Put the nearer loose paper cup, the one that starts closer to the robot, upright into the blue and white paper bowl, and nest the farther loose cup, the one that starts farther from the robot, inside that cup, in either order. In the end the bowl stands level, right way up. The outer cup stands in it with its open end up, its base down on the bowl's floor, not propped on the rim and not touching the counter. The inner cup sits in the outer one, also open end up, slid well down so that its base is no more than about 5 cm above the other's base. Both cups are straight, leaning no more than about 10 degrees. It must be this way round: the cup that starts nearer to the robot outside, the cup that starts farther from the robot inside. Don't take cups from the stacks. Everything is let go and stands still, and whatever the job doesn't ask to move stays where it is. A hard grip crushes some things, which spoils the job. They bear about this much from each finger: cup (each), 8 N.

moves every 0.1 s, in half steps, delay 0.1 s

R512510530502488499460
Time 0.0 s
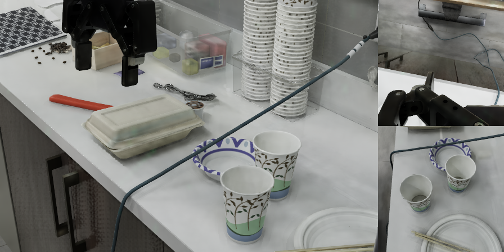C528 R473576418494599485427506568088e398493340

R522520560503476501460
R538536603505460503460
R550546633503448503460
R559552655504442505460
R565554666502440506460
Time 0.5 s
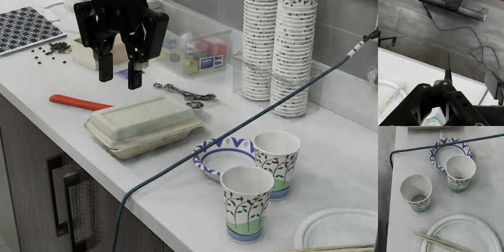C528 R478582433498599490413504550038e407489348

R568554669502438506462
R570552669501438504476
R571552666503438501491
R571550666504436501500
R571548664504436501500
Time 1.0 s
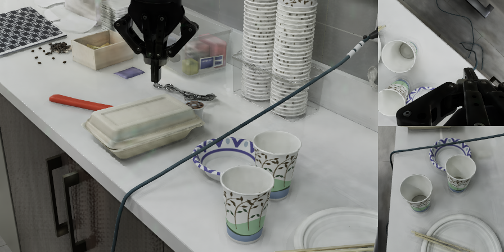C528 R489593462499600493401500514000e428484372

R571548664504436499500
R571548666504438499500
R572550668506438498500
R573552670506438500500
R573554670506436500500
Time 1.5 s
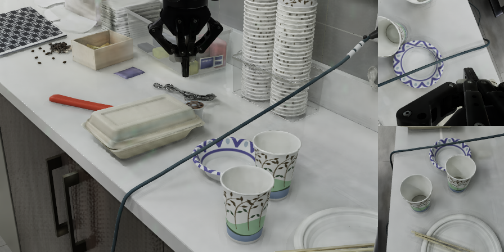C528 R501603492499600498404499471000e446493397

R570566660504450499500
R567578653504464499500
R548584608501478497500
R533582569499488498500
R521554537499492498500
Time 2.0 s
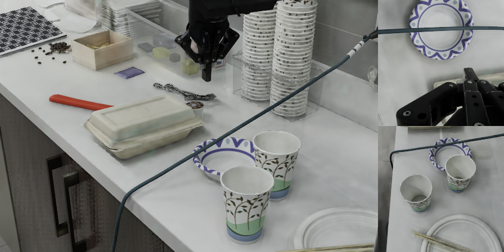C528 R508617512498600500411498455000e457504412

R513520521501494496500
R511494515501496496500
R510484511503496495500
R508484510501496496500
R506488506
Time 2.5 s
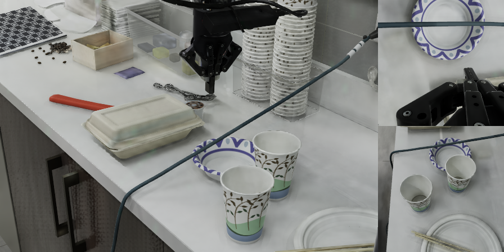C528 R509621514499600500411499454000e459509416

R503490503
R501494502
hold
hold
R499500496
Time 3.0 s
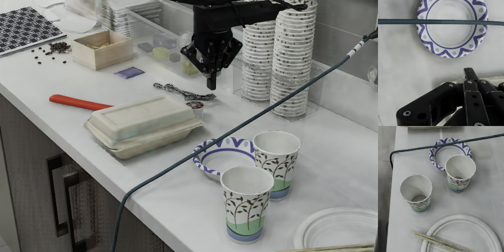C528 R510620515500600500412500453000e459509416

R499500496
R499500496
R499500496
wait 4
R511526494
R520552491
R528584489
R532608489
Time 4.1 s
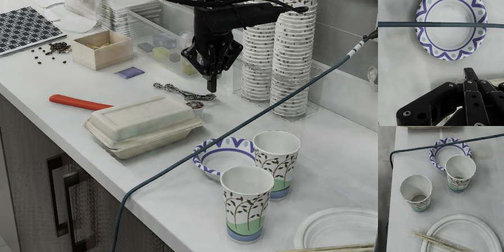C528 R511623513500600498412499452000e460511417

R528618497
R521616499
R514602504
R511588507
R511558507
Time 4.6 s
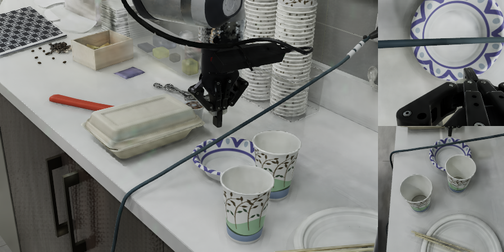C528 R513642511499600498412498452000e465517421

R511532509
R511514509
R514506510
R511506509
R511508507
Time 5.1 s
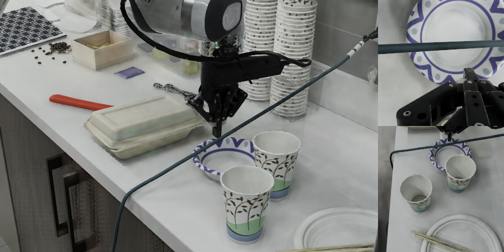C528 R514645512499600499412498452000e466520422

R510510505
R506510504
R503508503
R501506502
hold
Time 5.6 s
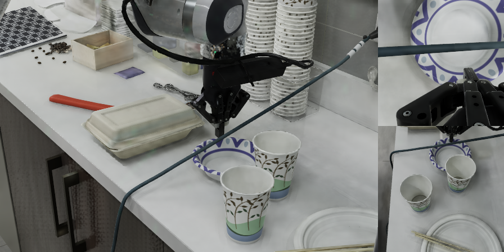C528 R515647512500600500412500453000e466520422

hold
hold
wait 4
R500520500
R499540503
R499554504
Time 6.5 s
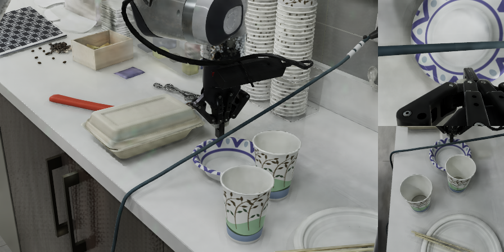C528 R515648512500600499412500452000e466522423

R499560511
R497546518
R495526525
R493510530
R491498530
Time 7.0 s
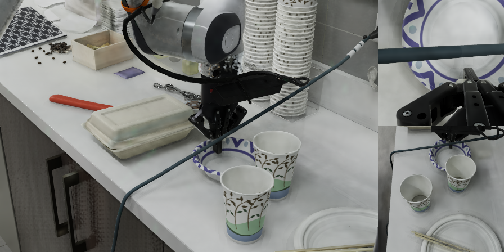C528 R513656515500600499413499451000e467526426

R492496521
R495498510
hold
hold
R501500496
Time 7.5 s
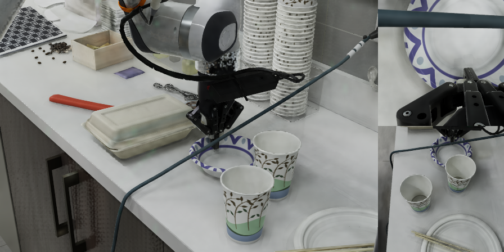C528 R513656518500600501413501451000e467528427

hold
hold
hold
hold
hold
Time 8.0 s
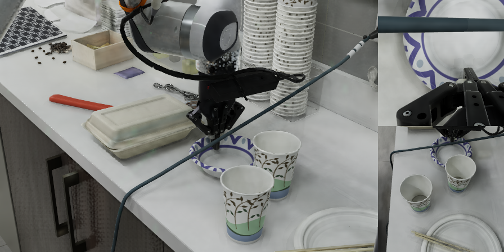C528 R513656517500600499412500453000e467528427

hold
R497500503
R496500506
R496500506
R496500506
R498488501
R501476497
R503444495
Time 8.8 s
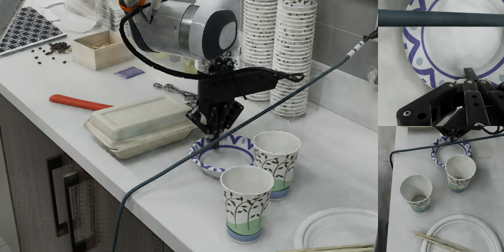C528 R513655518500600499412500453000e466527427

R501414491
R500420487
R496438487
R492464484
R490484482
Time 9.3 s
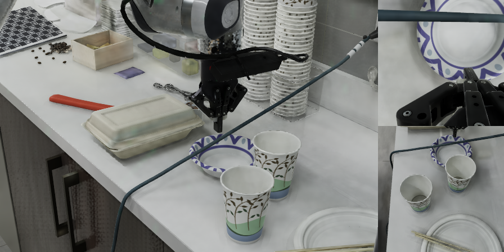C528 R514645519501600499412501453000e465524426

R488494483
R488494483
R489492485
R492488490
R496488495
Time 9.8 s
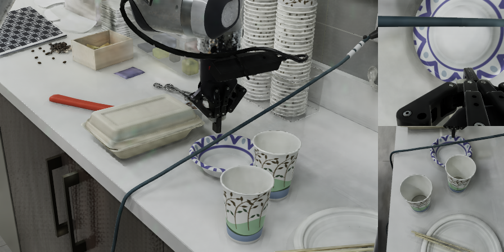C528 R513645517500600498412499453000e465523425

R497492499
hold
R499504504
R502506506
R502506506
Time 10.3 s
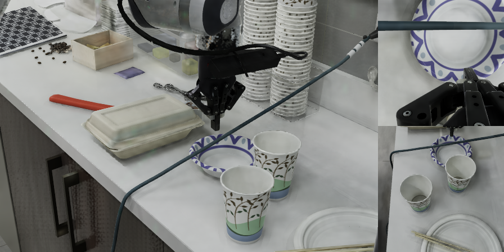C528 R512644516500600499412500453000e465521424

R504504505
R504504505
R503504503
R501504504
R501504504
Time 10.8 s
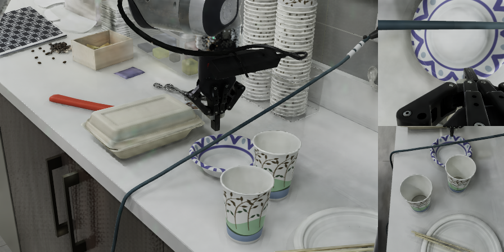C528 R513644516500600499412500452000e465521424

R501504504
R501504504
R501504504
R501504504
R501502504
R501500504
R502500506
R502498506
R501500504
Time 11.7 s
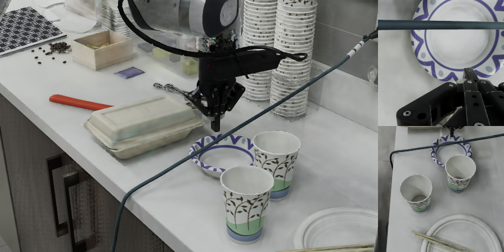C528 R513644517500600500412500452000e465521424

hold
hold
R499472498500500500540
R499442498500500500540
R500398487500500500540
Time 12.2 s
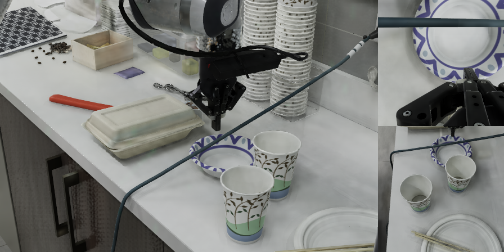C528 R513643518500600501412501453012e465520423

R498364469498500501531
R500362424496500501519
R502374386496500501507
R502418346
R500456321
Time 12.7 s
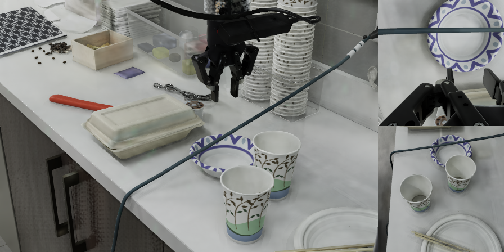C528 R518623511501600502412502453043e462510415

R495482310
R495492312
R494494317
R495490318
R495488325
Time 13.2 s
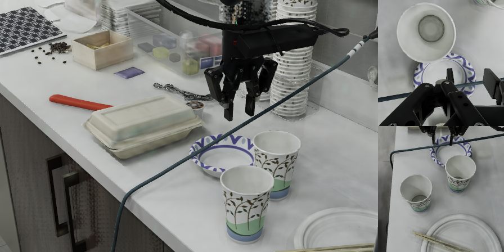C528 R523622481499600500412499452043e459498401

R494486329
R489486356
R487486382
R479486425
R477488455
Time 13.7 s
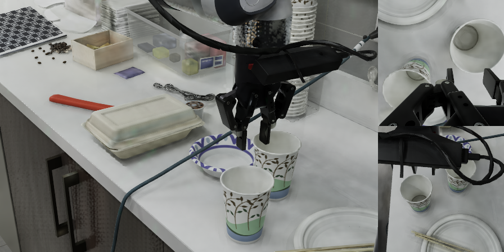C528 R526621457499600499412499453043e454492390

R477490474
R479492482
R480492483
R482492483
R486492488
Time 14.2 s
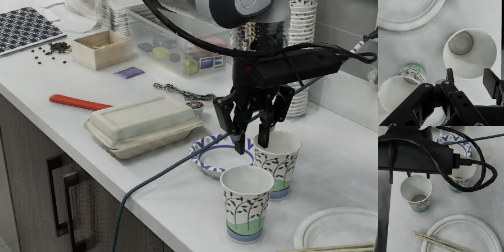C528 R524621456500600500412500453043e452491388

R489494493
R495496497
hold
R502504506
R504504505
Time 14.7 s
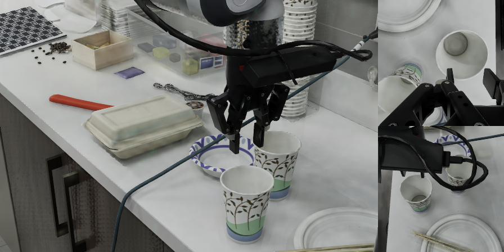C528 R523620454500600500412500453043e450489387

R504504505
R504504505
R504504505
R504504505
R504504505
R504504505
R504504505
R504504505
R504504505
R504502505
R503500503
hold
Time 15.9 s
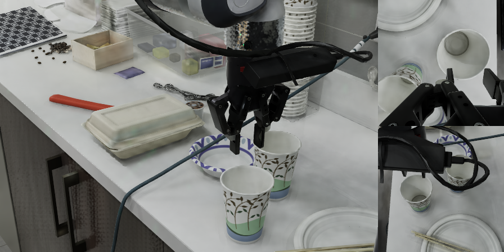C528 R523620455500600500412500453043e450490387

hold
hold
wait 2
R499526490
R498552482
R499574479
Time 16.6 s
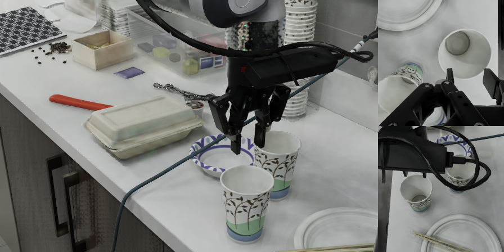C528 R523622455500600500412500453043e452491388

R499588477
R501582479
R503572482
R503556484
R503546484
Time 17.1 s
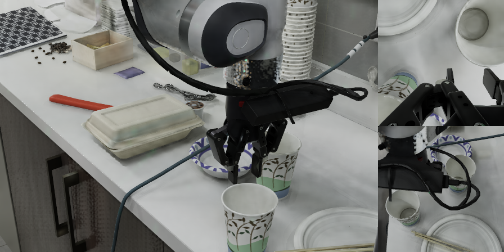C528 R522636454499600500412499453043e458494393

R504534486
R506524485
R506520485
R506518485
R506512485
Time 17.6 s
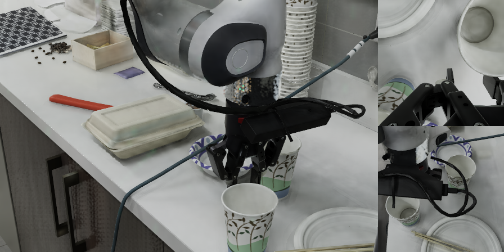C528 R522641454499600500412499453043e461496395

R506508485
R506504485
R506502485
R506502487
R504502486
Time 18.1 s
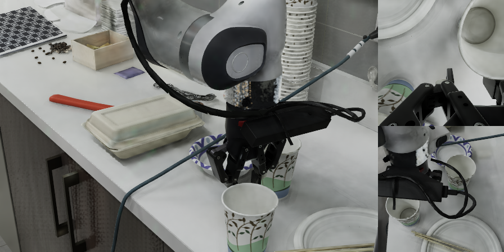C528 R523642453499600501411500454043e461497395

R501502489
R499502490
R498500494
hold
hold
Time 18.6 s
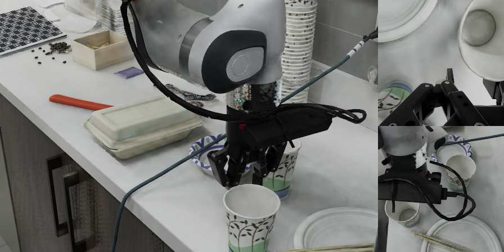C528 R523643452500600500412500452043e461497395

hold
hold
hold
hold
hold
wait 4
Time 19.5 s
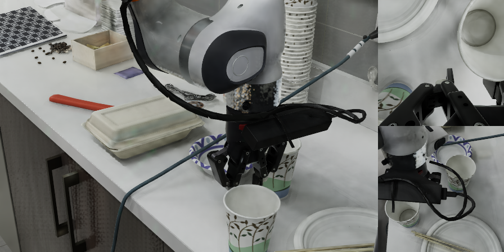C528 R523643452500600500412500453043e461497395

hold
hold
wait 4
R497480503
R496458508
R497420505
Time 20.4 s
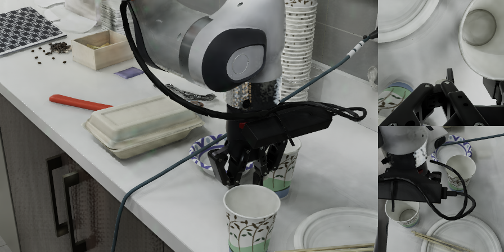C528 R524641453501600500412501453043e459495393

R496390499
R497394459
R499412420
R499450406
R496480404
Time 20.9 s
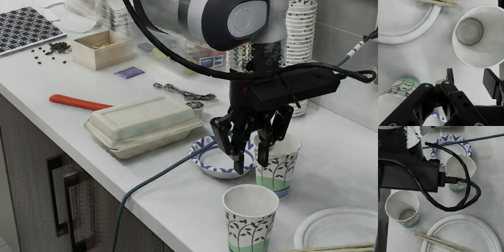C528 R525624445502600499411502454043e451490386

R491496440502496506500
R491502473502496506500
R493502498504496505500
R496500508504496505500
R497500509506496504500
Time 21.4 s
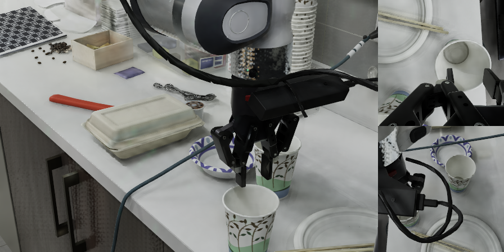C528 R524624437502600498411501454043e448488382

R497500509506496504500
R497500509504498505500
R498500507
R499500504
R501500504
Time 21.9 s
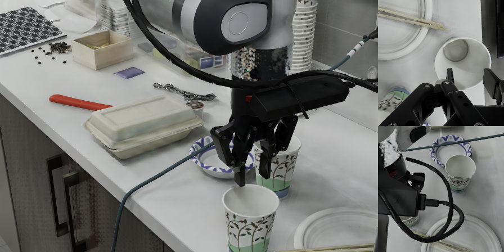C528 R524624437500600500412500452043e448488382

hold
hold
R503500503
R503500503
hold
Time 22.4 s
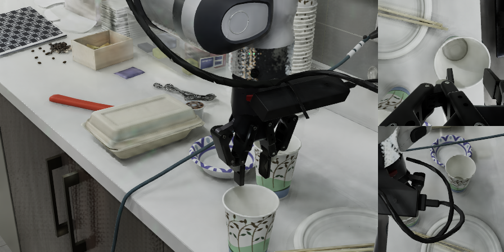C528 R524624437500600500412499452043e448488382

hold
hold
R501504502
R501504502
R501504502
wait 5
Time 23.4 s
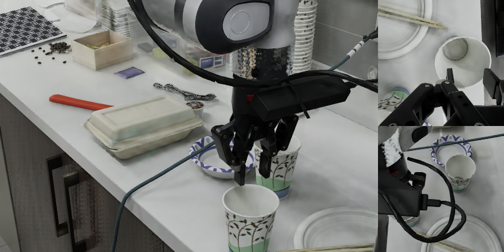C528 R524624438499600500412499452043e449488383

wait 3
R497522499
R496544495
R497564497
R499576496
R499572496
R499562496
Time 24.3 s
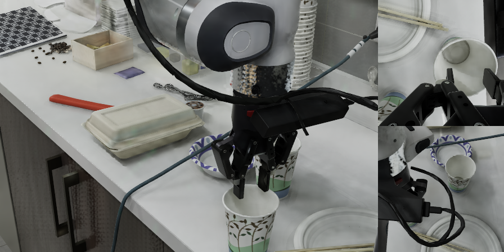C528 R524633438498600499412498452043e453490385

R499548496
R499536496
R501526497
R501520497
R501516497
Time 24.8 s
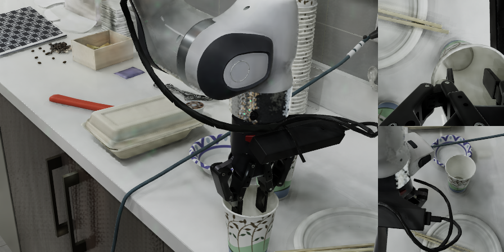C528 R523640437498600499412498453043e458493389

R501516497
R499514496
R499512496
R499510496
R499510496
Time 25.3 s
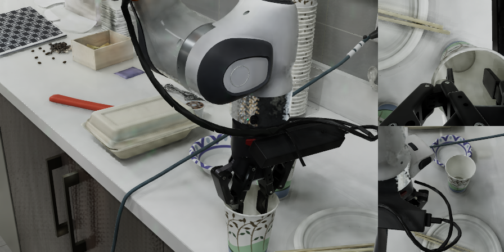C528 R524641438498600499412498453043e459493389

R499510496
R497510497
R496508495
R494508496
R494506496
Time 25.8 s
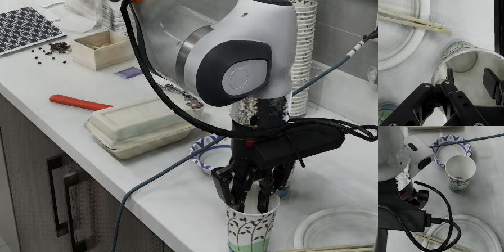C528 R524642438499600500412499453043e458493388

R494506496
R494474496
R494440496
R494390502
R492342507
R488316540
R483312569
R475352609
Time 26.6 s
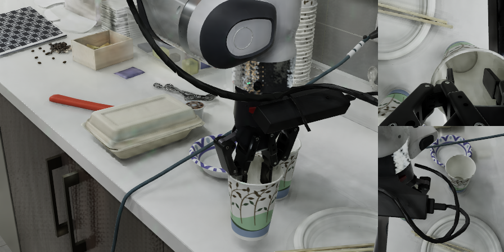C528 R524623442500600500412500452043e451489385

R473396635
R474442652
R481472660
R489490664
R498496667
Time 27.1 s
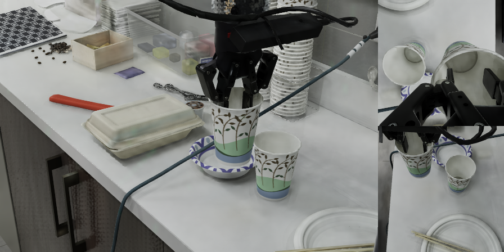C528 R517610470500600502412501452043e448490389

R502496668
R502492668
R503494663
R504496659
R510516632
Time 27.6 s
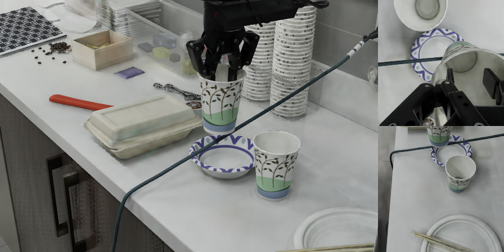C528 R513613501499600502412500452043e457500405

R513536605
R521562563
R523578530
R524574509
R527562504
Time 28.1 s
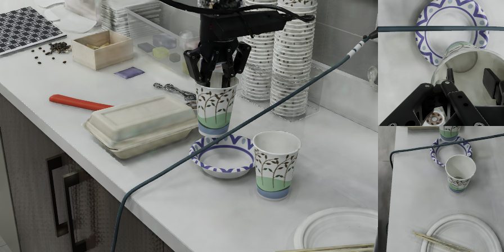C528 R512628513497600500412497452043e463511416

R524528503500502494500
R522500503500502494500
R520478504500500494500
R520470504500500494500
R520470502500500494500
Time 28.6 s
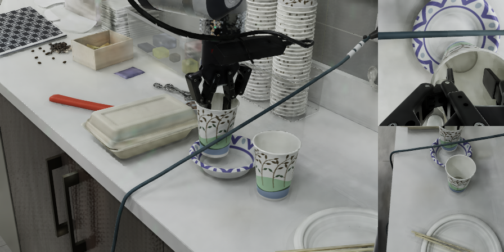C528 R513635513497600500412498452043e465516419

R518470503500500494500
R515474499
R507480496
R501486491
R497492490
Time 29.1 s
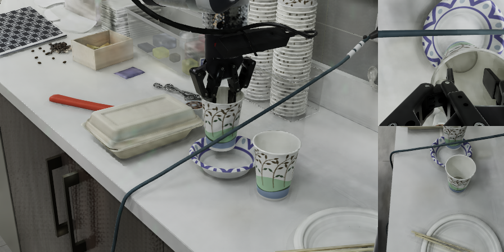C528 R516632515501600501412501452043e465515419

R495496491
R494500494
R492502496
R494502496
R495502497
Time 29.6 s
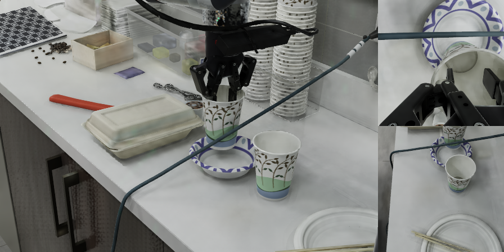C528 R516631514500600500412500452043e465515418

R497502497
hold
hold
hold
hold
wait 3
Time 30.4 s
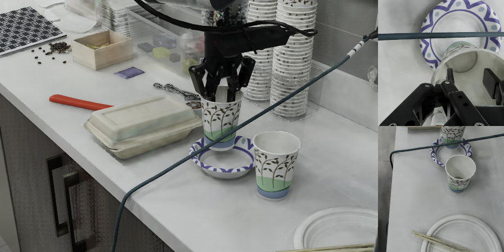C528 R515631513500600500412500452043e465514418

hold
R501518502
R501532502
R503538503
R504542507
R508542510
R508542512
R508534512
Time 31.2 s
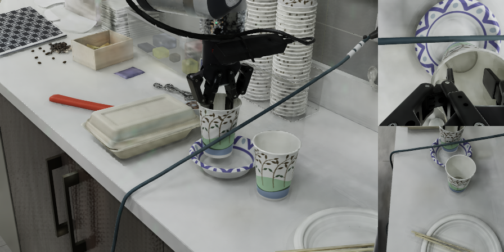C528 R514636512500600499412499452043e465515418

R511526513
R511518513
R511514513
R511514513
R511514513
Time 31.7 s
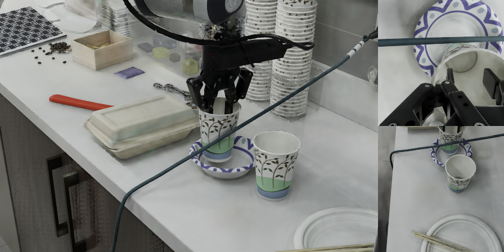C528 R514637512500600500412499452043e466516419

R510514511
R509512510
R509508510
R507502508
R504498505
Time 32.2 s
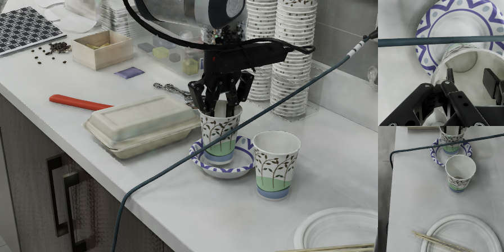C528 R515639513500600500412500453043e466517420

hold
R497496499
R497498497
R497498497
R497498497
R497498497
R497498497
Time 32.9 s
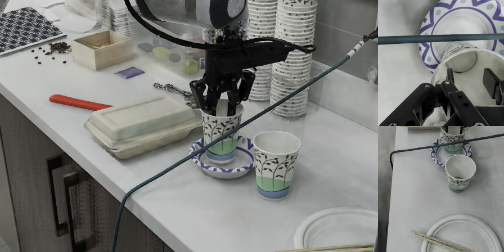C528 R516639514500600501412501452043e467518420

R498498494
R498498494
R499498496
R499498496
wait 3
R497498503
R496498506
R496498506
R496500506
R500500500
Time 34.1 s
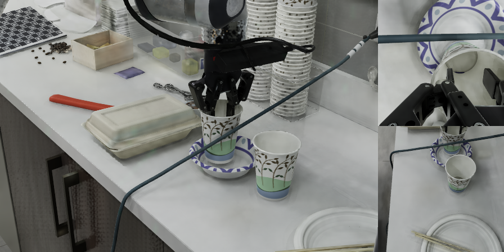C528 R515639514500600500412500452043e466518420

R503502497
R504506492
R505510490
R503510491
R502510493
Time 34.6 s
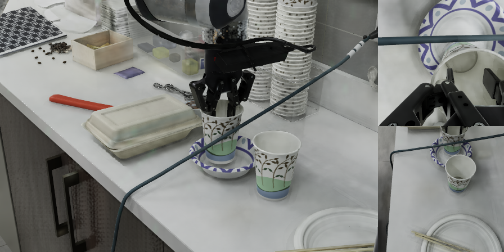C528 R516639513500600500412500453043e466518420

R498510494
R499508496
R499508496
R497508497
R499508496
R499506498
R500504500
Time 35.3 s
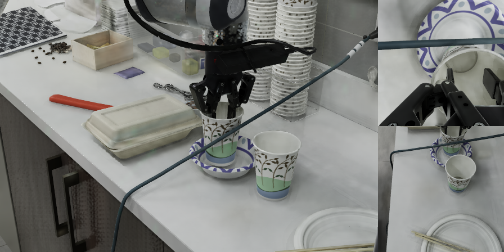C528 R516640512500600499412500453043e466518420

hold
R499500504
R499500504
R499500504
hold
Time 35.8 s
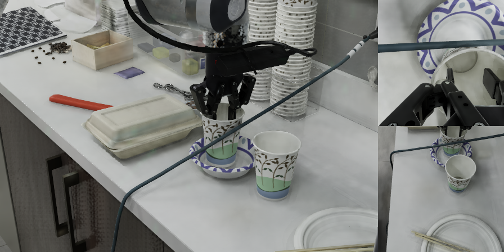C528 R516641513500600500412500453043e467518420

hold
hold
hold
hold
R500500500500500500489
R500500500500500500489
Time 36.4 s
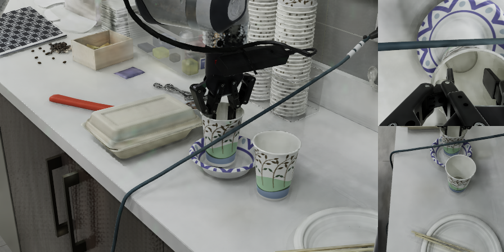C528 R516640513500600500412500453043e467518420

R500500500500500500489
hold
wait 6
R500474500
R500448500
R506408494
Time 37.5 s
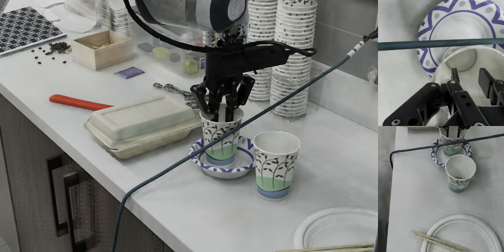C528 R516640513500600501412500452032e466517419

R511372484
R534382449
R551406418
R566452392
R569488378496502506500
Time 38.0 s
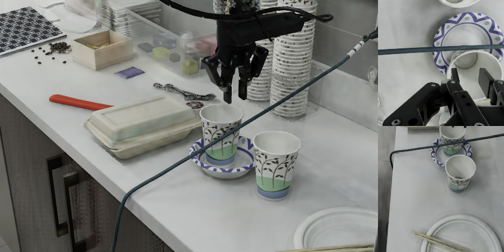C528 R527623504503600501413503452032e467510412

R565506378498502507500
R562508387500502506500
R547502413
R531496433502504506500
R509490463504504505500
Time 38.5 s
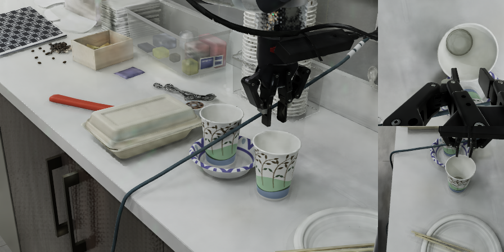C528 R540626486502600498413501451032e470508406

R493486485503504503500
R484484497503502503500
R483484499
R483486499503502503500
R485486499503504503500
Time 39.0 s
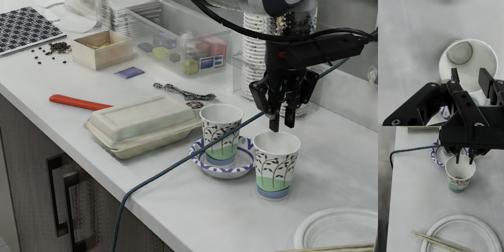C528 R541626484501600498413500451032e470507404

R487488498
R492490496
R495494497
hold
hold
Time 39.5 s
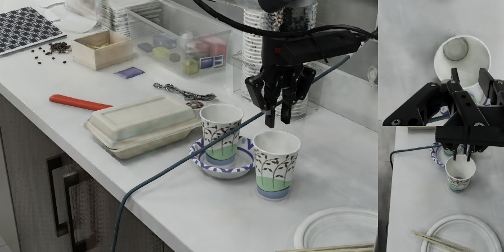C528 R539624484500600500412500453032e468505404

R503504501
R503504503
R503504503
R503504503
R503504503
R503504503
R503504503
R503504503
R503504503
R503504503
R503504503
R503502503
R503500503
R503498503
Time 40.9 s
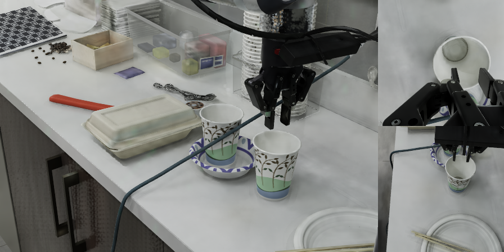C528 R539624484500600499412500453032e468506404

R503498503
R503498503
hold
hold
hold
hold
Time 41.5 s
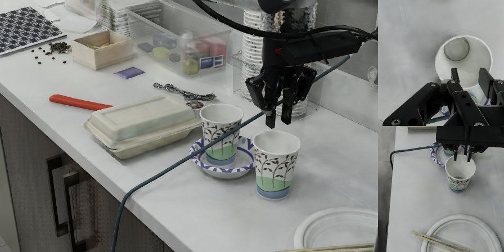C528 R540624484500600500412500453032e469506404

hold
hold
R499524496501500502511
R499550496501500502511
R499568496500500500511
R502578499
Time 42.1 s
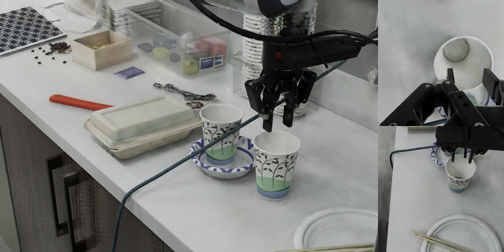C528 R539629484499600499412499453043e470508405

R503570497
R503558497
R505538496
R505524496
R505516496
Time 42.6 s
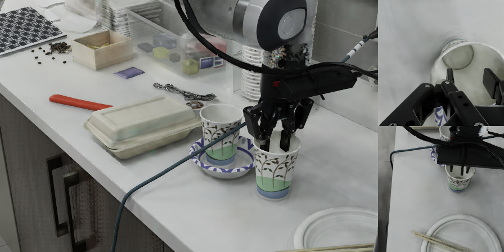C528 R539640484498600500412498453043e473512408

R505514496
R505510496
R505508496
R505504496
R505504496
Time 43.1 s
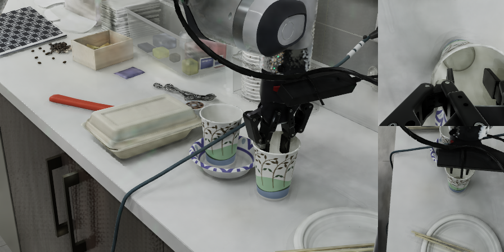C528 R539641484498600500412499453043e474513408

R505504496
R503504495
R501504496
R500502494
R498502494
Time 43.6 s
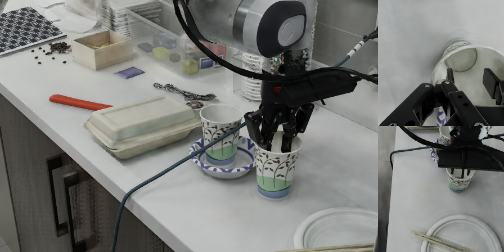C528 R540642484500600500412500452043e474513408

R498502494
R497500497
hold
hold
hold
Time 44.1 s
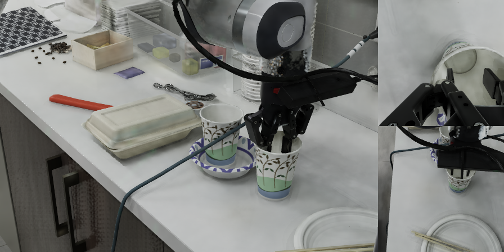C528 R540642484500600500412500453043e474513408

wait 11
R499500498
R499502498
hold
hold
hold
hold
R499504498
R499508498
R500506500
R500506500
R499506498
R499506498
R499506498
R499506498
R500506500
R500506500
R500506500
R500506500
R500504500
R500476500
R500448500
R500404500
R499360498
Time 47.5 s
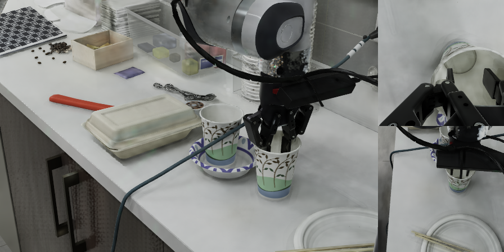C528 R540641484501600500412501453043e472511407

R496328501
R492314507
R463344540
R437380571502500506500
R414430602502500508500
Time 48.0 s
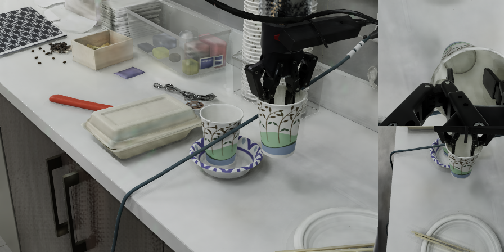C528 R537614486503600499412502453043e465503403

R403462622502500508500
R405480626502500506500
R413486625
R436488605
R457488588
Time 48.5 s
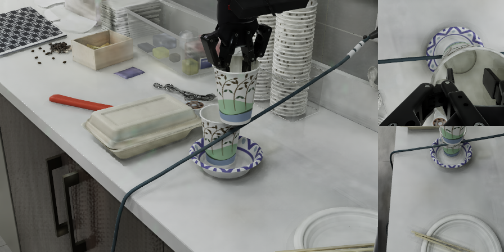C528 R518611505501600500412501452043e461503408

R483488558
R501486535
R509484522
R510482518
R509480516
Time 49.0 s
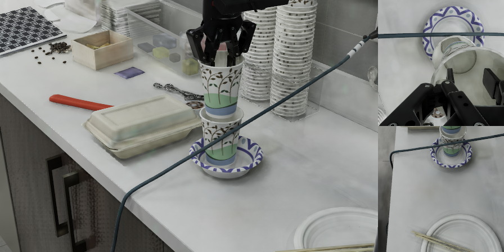C528 R514612511501600500412501453043e460506411

R509482516
R508484516
R508488516
R504492511
R502496506
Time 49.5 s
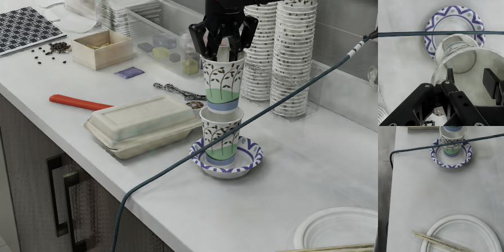C528 R516610512500600499412500453043e461507412

hold
hold
hold
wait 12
R495524497
R492548501
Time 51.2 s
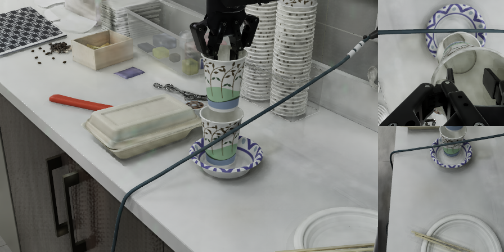C528 R516610513500600499412499452043e462508413

R494578502
R498600507
R502610512
R506610513
R509590514
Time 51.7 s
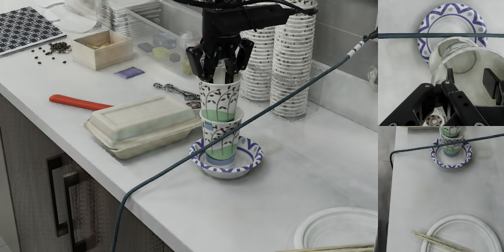C528 R513625511499600498413498451043e464510415

R511570513503504497500
R511552513503504497500
R511544513503506497500
R511530513503506497500
R510522511503506497500
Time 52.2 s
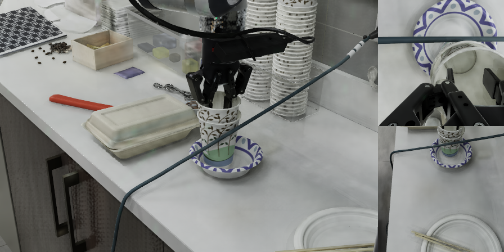C528 R513635511498600498413498451043e466515417

R510514511503506497500
R510510511503506497500
R510510511503506495500
R510510511503506495500
R508510510
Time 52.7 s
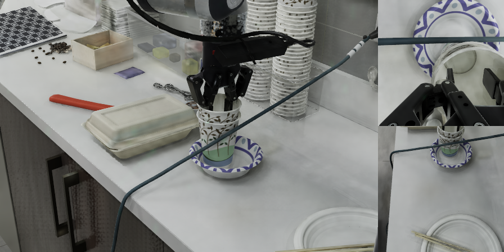C528 R514636512499600499413499452043e466515418

R502508508
R502506506
R502502506
R503498503
R503496503
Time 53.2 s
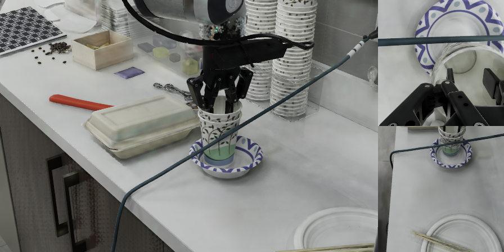C528 R514637512500600500412500453043e466516419

R503496503
R503498503
hold
hold
hold
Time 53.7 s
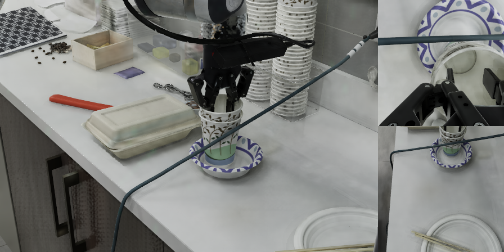C528 R515637513501600500412501453043e466516419

R499502498499498503489
R499500498499498503489
R499500498499498503489
hold
R497498497
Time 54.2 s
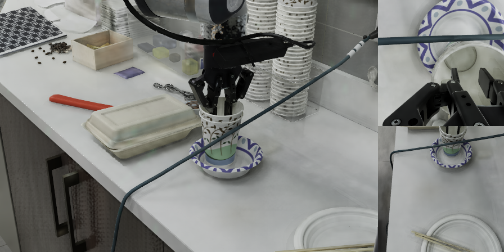C528 R515637513500600500412500453032e466516419

R497498497
R500500500500500500500
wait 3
R500476500
R500450500
R499418498
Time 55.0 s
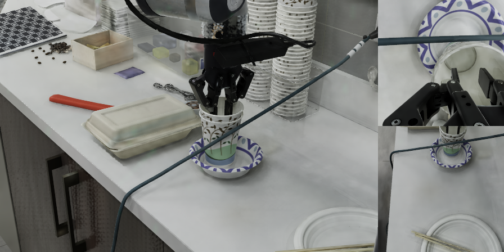C528 R516636513500600500412500453032e466516418

R494390496
R491390492
R487402492
R486436490
R486468490
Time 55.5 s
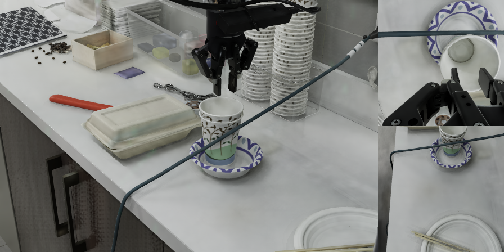C528 R517619514503600499412502453032e464512416

R486488490
R487496492
R485496492
R485496492
R485496492
R487496492
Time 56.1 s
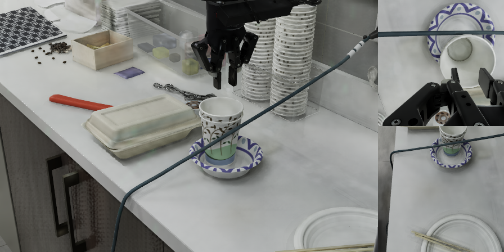C528 R516619514502600499412501453032e463510415

R489494493
R492494494
R495494497
R497496499
hold
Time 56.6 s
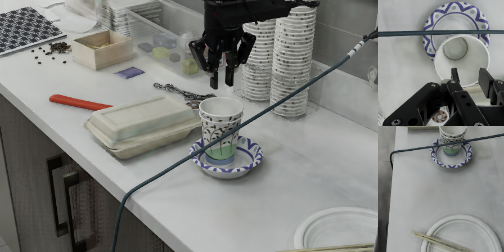C528 R515618513500600499412500453032e463509414

hold
R503504503
R503502503
R504502505
R504502505
R504502505
R503502503
R503502503
R503502503
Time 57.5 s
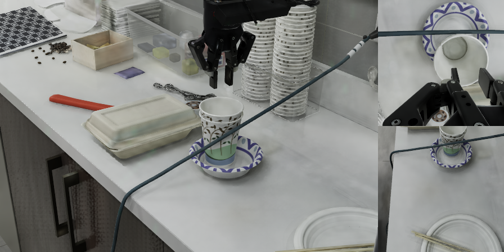C528 R515617513500600500412500453032e462509414

R503504501
R501504502
R501504502
R489486493500500500540
R478470484500500500540
R463448472500500500540
R448428458500500500540
R447426454498500501531
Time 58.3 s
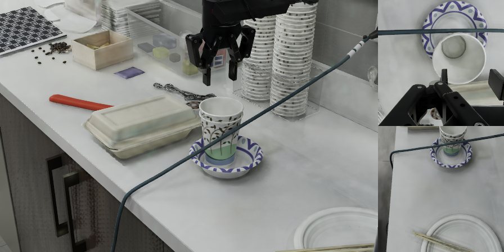C528 R513614512500600501412500453068e461506412

R450432451497500499519
R463454457496500499507
R474474466
R481488475
R487494481
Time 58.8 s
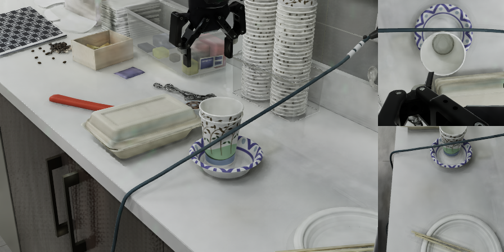C528 R508606508501600501412502452087e456500407

R489494485
R491492486
R492490488
R492490490
R494492494
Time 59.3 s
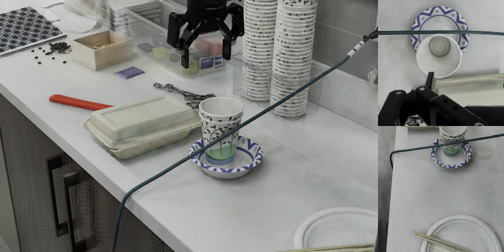C528 R507606507500600500412500452087e456500406

R497496497
hold
hold
hold
hold
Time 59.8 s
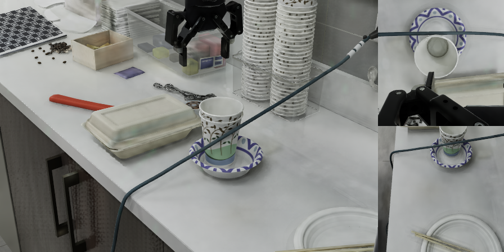C528 R506605506500600499412500453087e455499405

hold
hold
hold
hold
hold
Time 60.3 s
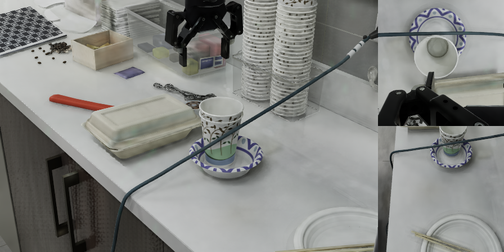C528 R506605506500600499412500453087e455499405

hold
hold
hold
hold
hold
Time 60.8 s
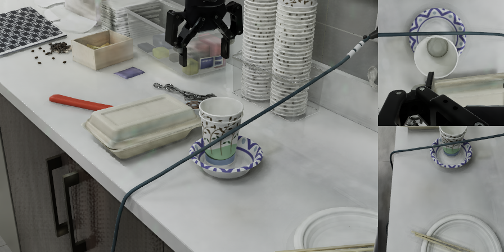C528 R506605506500600499412500453087e455499405

hold
hold
hold
hold
hold
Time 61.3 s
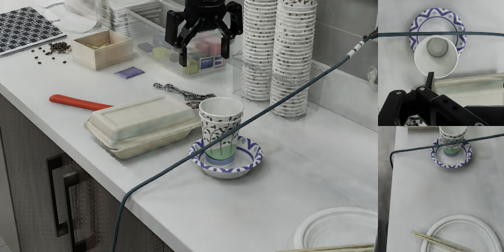C528 R506605506500600499412500453087e455499405

done
